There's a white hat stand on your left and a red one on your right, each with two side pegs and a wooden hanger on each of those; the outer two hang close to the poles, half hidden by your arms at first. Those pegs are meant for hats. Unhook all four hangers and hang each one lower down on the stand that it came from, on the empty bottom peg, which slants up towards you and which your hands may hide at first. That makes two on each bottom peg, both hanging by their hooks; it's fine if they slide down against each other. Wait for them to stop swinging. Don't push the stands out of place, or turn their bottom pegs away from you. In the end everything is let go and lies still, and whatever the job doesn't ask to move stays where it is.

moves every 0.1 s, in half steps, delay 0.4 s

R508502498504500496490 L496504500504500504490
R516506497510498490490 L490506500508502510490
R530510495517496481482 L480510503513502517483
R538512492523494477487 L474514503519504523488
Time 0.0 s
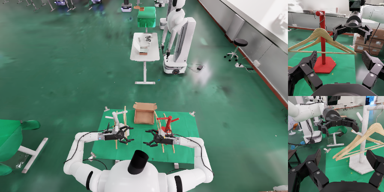C551 R496751344402512517518511598098e600740276 L481749349599510511512493401097e374741287

R550516490529490469482e532438500 L468520504523508529483e475444515
R558518489530488465488e534426500 L462522504528510533488e475436517
R566516491532486462482 L456516510530510535482
R566520489532484462488 L456518508530512537488
R566520489532480462482 L458518508528516537483
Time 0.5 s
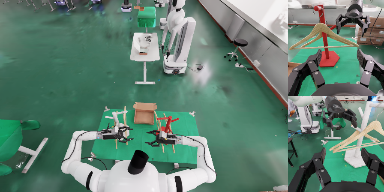C551 R502754342404523516515495599078e603734276 L477753349597522510509505401078e371736289

R564520489532478460488e513444511 L458518508528516537488
R564518491530476463485e514426507 L460514510528518535485e498440532
R566518491528476463490 L460516506528522535490e500438532
R566516495526474465494 L457514512526522535494
R564518495526472465500 L459514512524524535500
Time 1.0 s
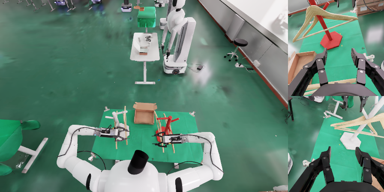C551 R518759339414549512493466594053e608720279 L467759350587548507492528404053e369724296

R564514499522470465500 L462516510522526533500
R562516497522468465500 L461512514524526533500
R560514503520466465500 L461514514522528533500
R558522499516464465500 L461516512520530535500
R556522503514462467500 L463516514516530533500
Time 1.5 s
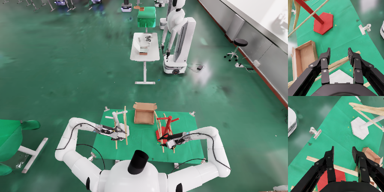C551 R534766336431572506458453577042e610702281 L457766351570572503463540416041e370710304

R556524501512460467500 L463518514516534533500
R554526505508460468500 L463522514514534533500
R552530506504458468500 L462524510512534533500
R551536510500458468500 L462528510508534534500
R549538514498458468500 L463530512506536534500
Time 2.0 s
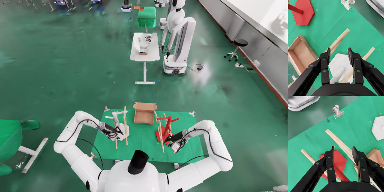C551 R549772335455589500423461551042e607687287 L446772352546589500432536436041e374694311

R541546520494458468500 L465534514504536532500
R537552524491458470500e428476584 L467536514502534532500
R529554523489464475500e426484580 L471542511497528528500e558476537
R523552523489470479500 L475544511497526524500e554482531
R517558515491478484500 L482548511499520516500
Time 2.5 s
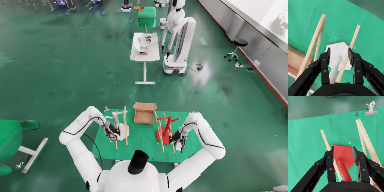C551 R562781337483598490403484516042e598679300 L436779355519598497409516463041e385684320

R514566505491484488500 L486556507499514512500
R510550498494490494500e475508523 L490550498498508508500
R504534496e484494511 L496536494e510492504
R500514502 L500518496e506484498
R498504502
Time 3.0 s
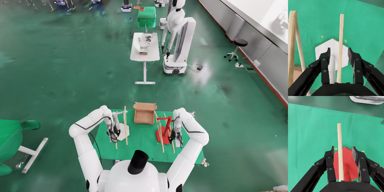C551 R569794342505598481401503490042e584679316 L430790358498600494401497484041e396681328

L502498504
hold
hold
R500512496 L498512500
R502522494 L498524500
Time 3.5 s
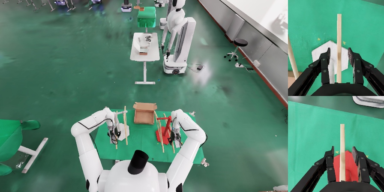C551 R570800342507598479401504487042e581680319 L429796357495600494401494486041e398682329

R508530490 L494534498
R508530490 L494534498e500502500
R506526492e498500500 L494530496e502496500
R506518494e494494502 L498516500
R502512498500500498489 L500512502500502500490
R500512500500500498489 L500516500500502500490
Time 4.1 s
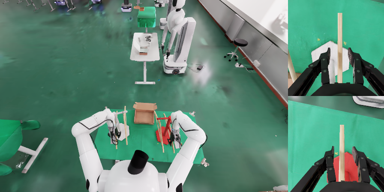C551 R570805341507598479401504486042e581682319 L428801358495600494401494487041e398683329

R500516498500500500492 L498518498500500500493
R504516496 L498518496
R506516494 L496518496
R504512496 L496514496
R504506496500502498469 L496508498498500500469e502494500
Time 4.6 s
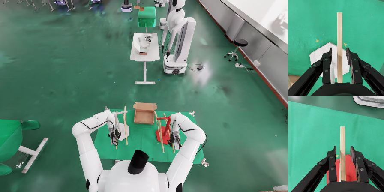C551 R570809340507597479401505487032e581682319 L428805358495600494401495487032e398684330

R504502498500502500469 L496504498500500500469e504492500
R504500500500500500480 L500498502502500500481
R502500502500500500489 L500498502500500500489
R500500500500500500489 L498498504500498500489
R500500500500500500489 L500500500500500500489
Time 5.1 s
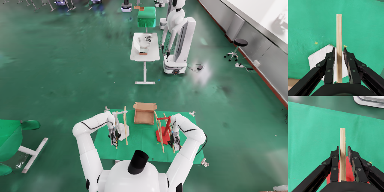C551 R571811339507597479401505487016e581683319 L428808357495600493401495488016e398685330

hold
hold
hold
hold
R504490502 L496490500
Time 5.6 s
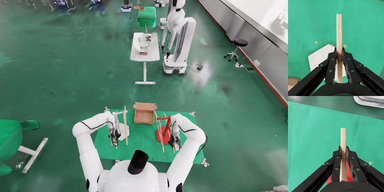C551 R571811339507597479401505487012e582683319 L428808357495600494401494488012e398684330

R508482502500500502490 L492478498500500498490
R514476505502500504490 L484472497500500496490
R518474505 L480472497
R524474507500502504490 L474474497500500496490
R528474509500500504490 L470472497
R540470508500500504490 L458468496502500496490
R546466508500498504490 L452464494
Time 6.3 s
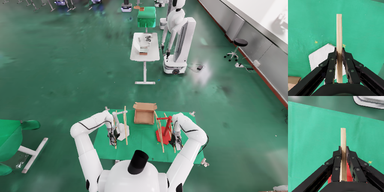C551 R573808339506598479401503486012e583682318 L426804357497600493401496488012e395682328

R559466509500498502490e504484492 L442464493502502496490
R563466509500496502490e498486496 L438466495500504496490e466476462
R572472505500496500490 L427474487500506498490e466478460
R574480496500494500490 L425478486502508500490
R591490480500492498490 L411488472500512498490
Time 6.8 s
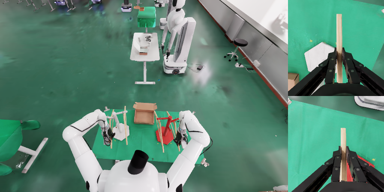C551 R583801341504598479401500484012e586681315 L416797355499600494400498491012e387680321

R607496469500492496490 L396496461498514498490
R622500458500490496490 L381502448496514500490
R628502452500488496490 L377506442496520498490
R623506440498482494490 L383510437496526500490e459510438
R613508437496474494490 L391514433496530502490e465508442
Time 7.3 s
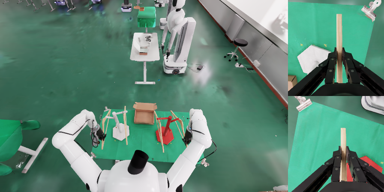C551 R602796340505598479403500475012e588681313 L397792351500600493400500502012e378678310

R595508439494466496490e532494456 L415514440496538502490
R581510440494464494490e532488450 L429518443496540504490
R558518449494460496490 L447528446494546502490
R548526454494456500490 L458534452494550500490
R528536467494456502490 L476542467494548498490
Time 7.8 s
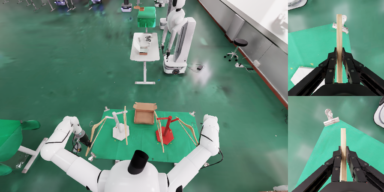C551 R632797327513597479410502456012e597684304 L368795336496599490404500530012e368682297

R515544475494458502490 L491548478492546496490
R492544494496458504490 L510548496494546494490
R482542505498462504490 L522544505494542494490
R463536524500466506490 L539536522496540494490e516494537
R454532534500468506490 L550530536498538492490
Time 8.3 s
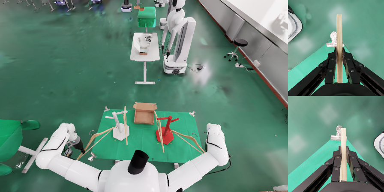C551 R644804316522595480434500425012e604683292 L358803325491599488426501568012e363687289

R436524553502470504490 L567520555500534494490
R425518568504472502490 L575514564502528496490
R416510580504474504490 L590506578506528496490
R416504582502476502490 L594500580506526498490
R423502574502480502490 L584496572506520500490
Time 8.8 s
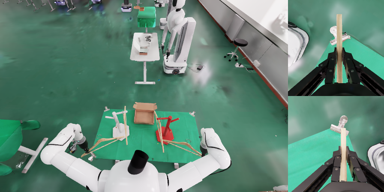C551 R636813320523596486460497408012e605685290 L366812331492599489455507589012e366687296

R431502563502482502490e472506543 L573496561504516500490
R448500549500488500490e478508533 L558496547502512500490
R458500540500490500490 L550496544504510500490
R467500532500492500490 L540496534504508500490
R471498527500492500490 L535496526502508500490
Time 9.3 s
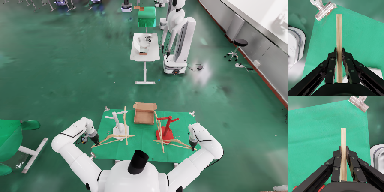C551 R617815339523597494479499402012e599683301 L386812349493600495473503596012e375685310

R477498523 L527498521
R483500517 L521498517
R490500506 L512500507e502508506
R494500502 L506500500e496508500
L500502496
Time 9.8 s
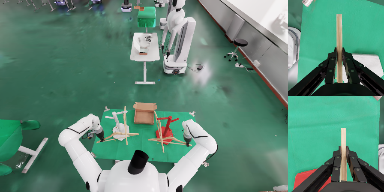C551 R608815348524597496486499401012e594685308 L396811358492600498480500598012e382684318

L498502496
hold
hold
hold
hold
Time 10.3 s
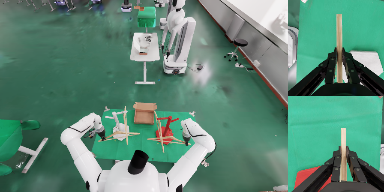C551 R606815349524597496487499401012e593685310 L398811360492600498481500598012e384685319

hold
hold
hold
hold
hold
hold
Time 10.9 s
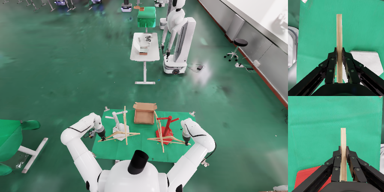C551 R606815349524597496487499401012e592685310 L398811359492600498481500598012e384685320

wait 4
R498502508 L497502512500502502490
R497506516500504502490 L493506526500502504490
R493512530500502502490 L498512536500504502490
R492516540 L500516540500506500490
R488520543500496502490 L502520536
R488524541 L504522532500504498490
R493516522 L507516518
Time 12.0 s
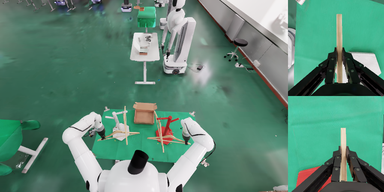C551 R606815352523597496486499401012e591686312 L397812363491600499482500598012e386686321

R491516518500498502490 L507514514
R493518522 L507516518
R493518522 L505516518500502498490
R493512514 L506512510
R494510510500498502490 L506510508
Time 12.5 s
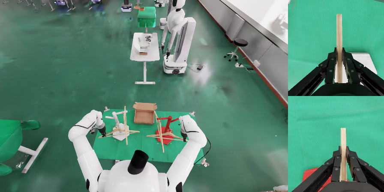C551 R604820360522597496488499401012e585692318 L396815371491600499485499599012e390690326

R496512510 L506512510
R496512510 L504512510
R494512510 L504512510
R496512510e494524504 L506512510
R496512506e498522502 L506510508
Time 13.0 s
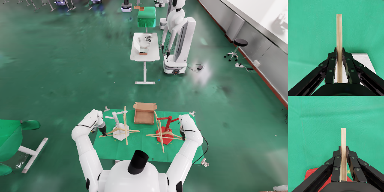C551 R603823364521598497489499401012e582696321 L396818374492600499486500599012e393694328

R500508500 L506506504
L504502502
L506500502
L506500502
L504500502
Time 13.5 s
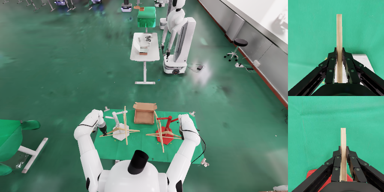C551 R603826366521598497489499401012e580700322 L396821376492600499486500599012e395696330

L504500502
hold
hold
hold
hold
R500500500500500500519 L500500500500502498519
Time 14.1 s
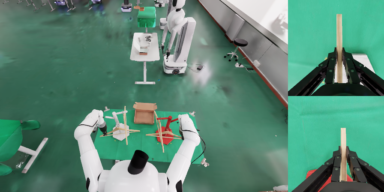C551 R603826366521598497489499401012e580700322 L396821376492600499486500599012e395696330

R500500500500500500519 L500500500500502498519
R500500500500500500516 L496500500500500500516
R500500500500500500505 L496502498500500500505
hold
hold
hold
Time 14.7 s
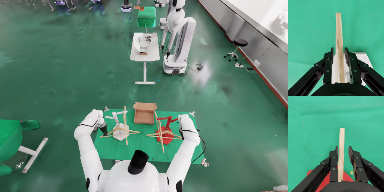C551 R603826366521598497489499401027e580700322 L397821376493600500487500599027e395696330

R496482500500500500511 L500482500500500500510
R494466500500500500511 L502466500500500500510
R486440499502504500508 L508438498502494500507
R482422493502506500500 L512420493502490500500
R471406485504514502500 L517404481506482498500
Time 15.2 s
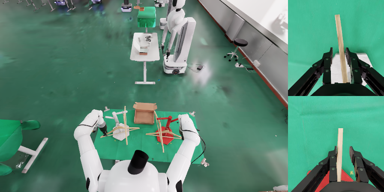C551 R602826366521598497489499401031e580699322 L397821376493600499487500599031e395695329

R465400478506522504500 L525398469508474494500
R454406468506528506500 L530404459510468494500
R450416462508532506500 L534414458510460494500
R442420457508536506500 L546420462508456494500
R438420457506540506500 L553424467504452494500
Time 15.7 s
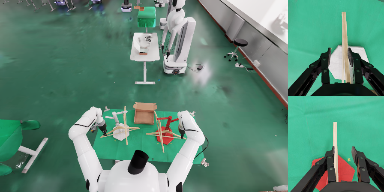C551 R596809364519598497481501402039e583687319 L401804372494600500476499597039e391685325

R432426461504542506500 L565430477502454496500
R428432463504542506500 L567436485500454498500
R425436472504540506500 L572442491500454498500
R427438477502540506500 L572444493500452500500
R425442484502540506500e460444496 L572448499500452500500
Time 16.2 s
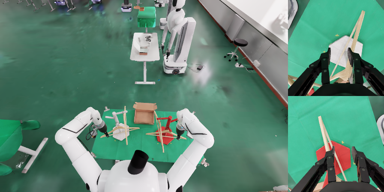C551 R582788354514599497448505415039e586672311 L412785361499600503439497579039e386670315

R425446490502540504500e452444496 L574450504500454500500
R428450501500542504500 L575456512500454502500
R426454508500542504500 L575460518502454502500
R431464517498538502500 L571466529502456502500
R433470525498534502500 L570470537502456500500
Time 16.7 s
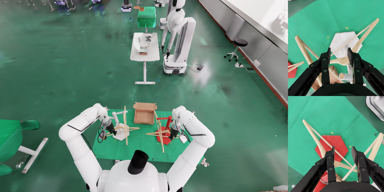C551 R563773347507600495419503442039e580660308 L430772359500600502409500542039e398660317

R445488525498530502500 L560488537500464500500
R455500522498524502500 L548502532500472500500
R471520515498518500500 L533522522498480502500
R478534509498512500500 L525534515498486502500
R488536501498506502500 L512538505498492500500
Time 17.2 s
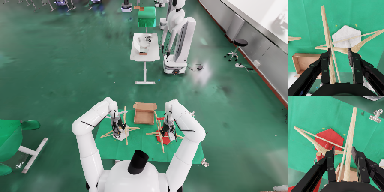C551 R546763351502600493403500474039e567654313 L447763366500600503400500501039e416654322

R494530496 L506530502
R500516496e496498500 L500516500
R502506498e492494498 L498506500
hold
hold
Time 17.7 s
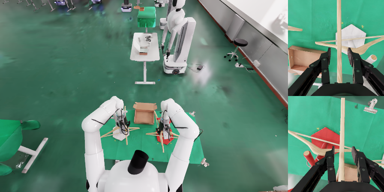C551 R540768354500600492401499485039e562656317 L454768371500600503401500487039e425657326

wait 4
R500512500 L500512502
R500524500 L498524502
R504534498 L498532500
R506532498 L498530500
R504528498 L500526500
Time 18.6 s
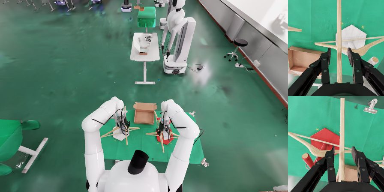C551 R540770354499600492401498486039e562656317 L454770371500600503401500486039e424658327

R504520498 L498518500
R504516498500502498491 L500516500502500500491e486514507
R504516500500502498491 L500516500502500500491e486516507
R502518500500500500493 L502516500500502498493
R504518498 L500514500
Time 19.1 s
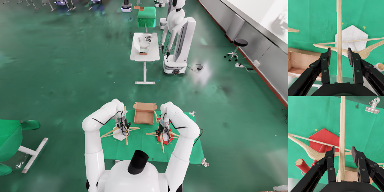C551 R539777354499600492401498485039e563658318 L454777372500600503401500486039e423660328

R504516498 L504514500
R504512498 L504510500
R504506500500502500469 L502504500500500500470
R504502500500502500469 L500502500500500500470
R504502500500502500480 L500500500500500500481
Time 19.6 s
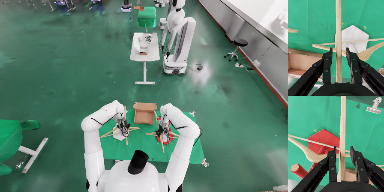C551 R539780354500600492401498485032e564659318 L453780372500600503401501486031e421663329

R502502500500502500489 L500500500500500500489
R502502500500500498489 L500500500500500500489
R502502500500500498489 L500500500500500500489
Re504508504
Re506508502
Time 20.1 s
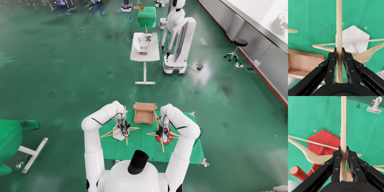C551 R540781354499600492401498486012e564660318 L454781372500600503401501486012e421663330

hold
hold
hold
R496490498 L506490500
R492482498 L510482500
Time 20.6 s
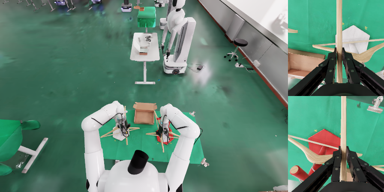C551 R540781354500600493401499486012e564660319 L454781372500600503401501486012e421663330

R484480501 L522480503
R478482505 L532482506500502496490
R470486503 L546486506
R464490502 L550492506500500494490
R456492500 L564496503502502492490e518512509
R448492498 L570496507502500490490
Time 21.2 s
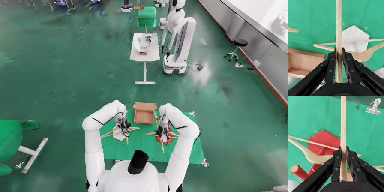C551 R538779353500600492401499486012e563659319 L456779372500600503401501486012e423663330

R454496496 L560500501500504492490
R462500494502496500490 L548504496500506494490
R477510481500490502490e510514506 L529518477500512498490
R482516469498486504490e526520505 L516530463500518500490
R508526462494482504490 L494534454498524500490
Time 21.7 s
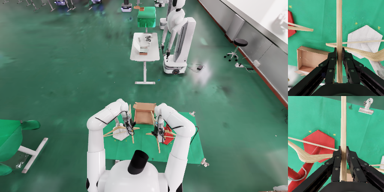C551 R529778351500600492401499487012e558658320 L469777374507600504401507486012e427665332

R520528463494478504490 L480532453498528502490
R549528468494472504490 L448532450496536504490
R567528471494468506490 L428530451496544504490
R583530480494464506490 L408526458494544504490
R589530484494462504490 L404524461492546502490e424536494
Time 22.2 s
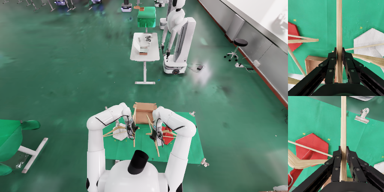C551 R527783343500599488403497475012e561661320 L473783366508600502400508502012e425667332

R592528492498462504490 L400522467490546500490e423540490
R590528496500460506490 L398524467490546500490
R588530502502460506490 L403524473492544498490
R586532506504458506490 L405524477492546496490
R579530516506460504490 L411526484496542494490
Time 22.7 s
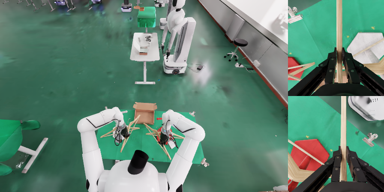C551 R545790336501598482418490443012e576668317 L453790355503600495410505543012e409672331

R573530523508462504490 L420528492498538494490
R570530541512460503490 L426530508504540494490e451516470
R572530551514460501490 L429532523510540494490e452514468
R563524555512464499490 L438528537514534495490
R555520553510470498490 L448526541514526495490
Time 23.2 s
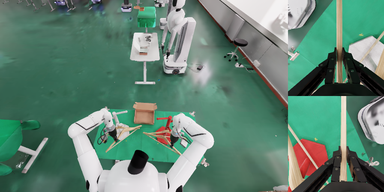C551 R567798336503599485449488415012e588676311 L430796349501599488438510578012e394680326

R542514548510478498490 L463522532510520496490
R534512540510482498490 L471518529510516496490
R524506533508488500490 L483512525508512498490
R517502525504492500490 L487508517506508498490
R511500518 L496502510
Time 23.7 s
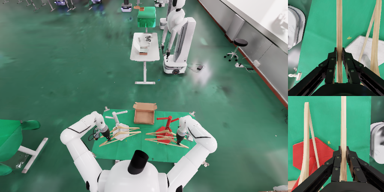C551 R582805347506600494482496402012e594682307 L414804356502600496467504594012e383684319

R502498510 L498500506
R498496508 L502498504
R498496508 L504498504
R498496508 L504498504
R500496508 L504498504
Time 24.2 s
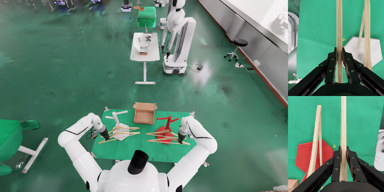C551 R587807351507600498492499400012e595684307 L410806360503600501475500597012e380687316

R502498506
R502498504
hold
hold
R501502514 L499502512
R499504524 L497502526500504500490
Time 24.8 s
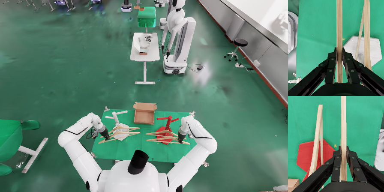C551 R586807352507600499491499400012e594684307 L410806360504600501475500597012e380687317

R492510534 L498508534
R490514537500496500490 L500514532
R491510522 L501512516
R493510518 L501514514
R495512520500496500490 L499516520
R493512518 L499516520
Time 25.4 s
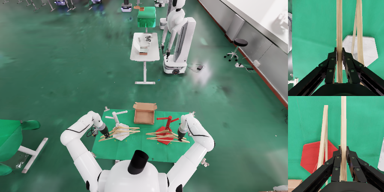C551 R587808358508600499491500400012e591685311 L409807366504600502477499597012e383688319

R493508512 L504512510
R494510510500498502490 L504510506
R494512508 L502512508
R494512508 L500514508
R494512508 L502514506
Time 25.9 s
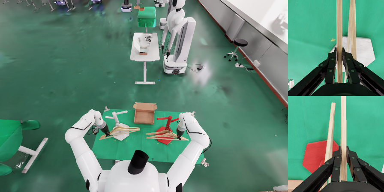C551 R586810363508600499494500400012e588688315 L408810371504600501477499597012e386691323

R494512508500498500490 L502514506
R494508506 L502510506
R496504504e504512498 L502504502
Re508510496
R502502496
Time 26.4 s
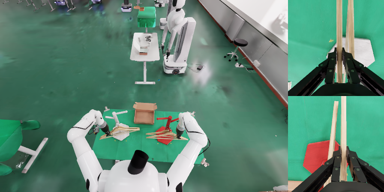C551 R586813364508600499494500400012e586690317 L408813373504600501477500597012e388693325

R504502496
hold
hold
hold
hold
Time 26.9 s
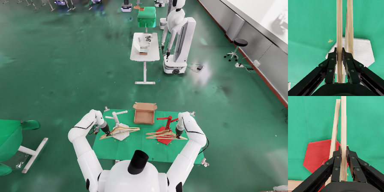C551 R585814365508600500495500400012e586692318 L408814373504600501477500597012e389693325

R502500498500500500515 L500500500500500500515
R502500500500500500515 L500500500500500500515
R500500500500500500513 L500500500500500500513
hold
hold
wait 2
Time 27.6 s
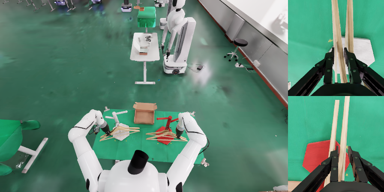C551 R585814365508600499495500400023e586692317 L409814373504600501477500597024e389693325

R498484502 L498486498
R498468500 L498470496
R500444492502500500513 L494444490500500500513
R501430484502500500513 L489428484502500500513
R514426467500500500521 L481422473502498500521
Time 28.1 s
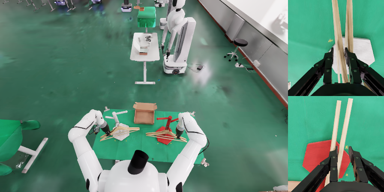C551 R586813365508600499495499400025e586691317 L409814373504600501477500597026e388693325

R522428455500500500515 L474426463502498500514
R524446453500502500519 L472444461502498500519
R522462459500502500513 L474460465502498500512
R515482475500502500508 L483480481500498500507e487478479
R508494494 L492492494e498484492
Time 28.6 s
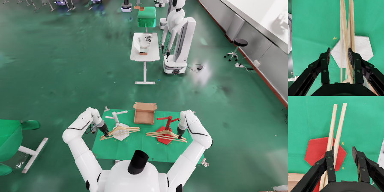C551 R586799360508600499496500400044e589683312 L407799368504600501478500597045e385685321

R504500500 L498496504
L500498504
hold
hold
hold
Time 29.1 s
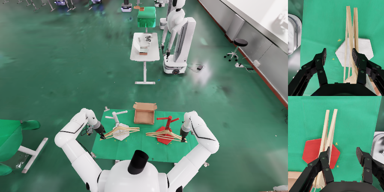C551 R589793354508600499496500400060e594679306 L403793362504600501477500597059e380680314

hold
hold
hold
hold
hold
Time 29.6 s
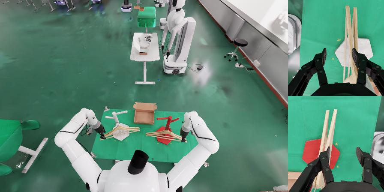C551 R589793354508600499495500400060e594679306 L403793362504600501477500597059e380680314

hold
hold
hold
hold
hold
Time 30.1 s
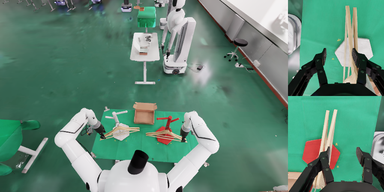C551 R589793354508600499495500400060e594679306 L403793362504600501477500597059e380680314

hold
hold
hold
hold
hold
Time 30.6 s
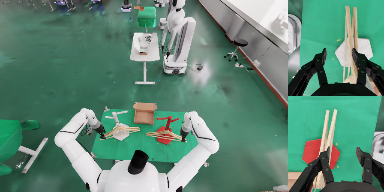C551 R589793354508600499495500400060e594679306 L403793362504600501477500597059e380680314

done
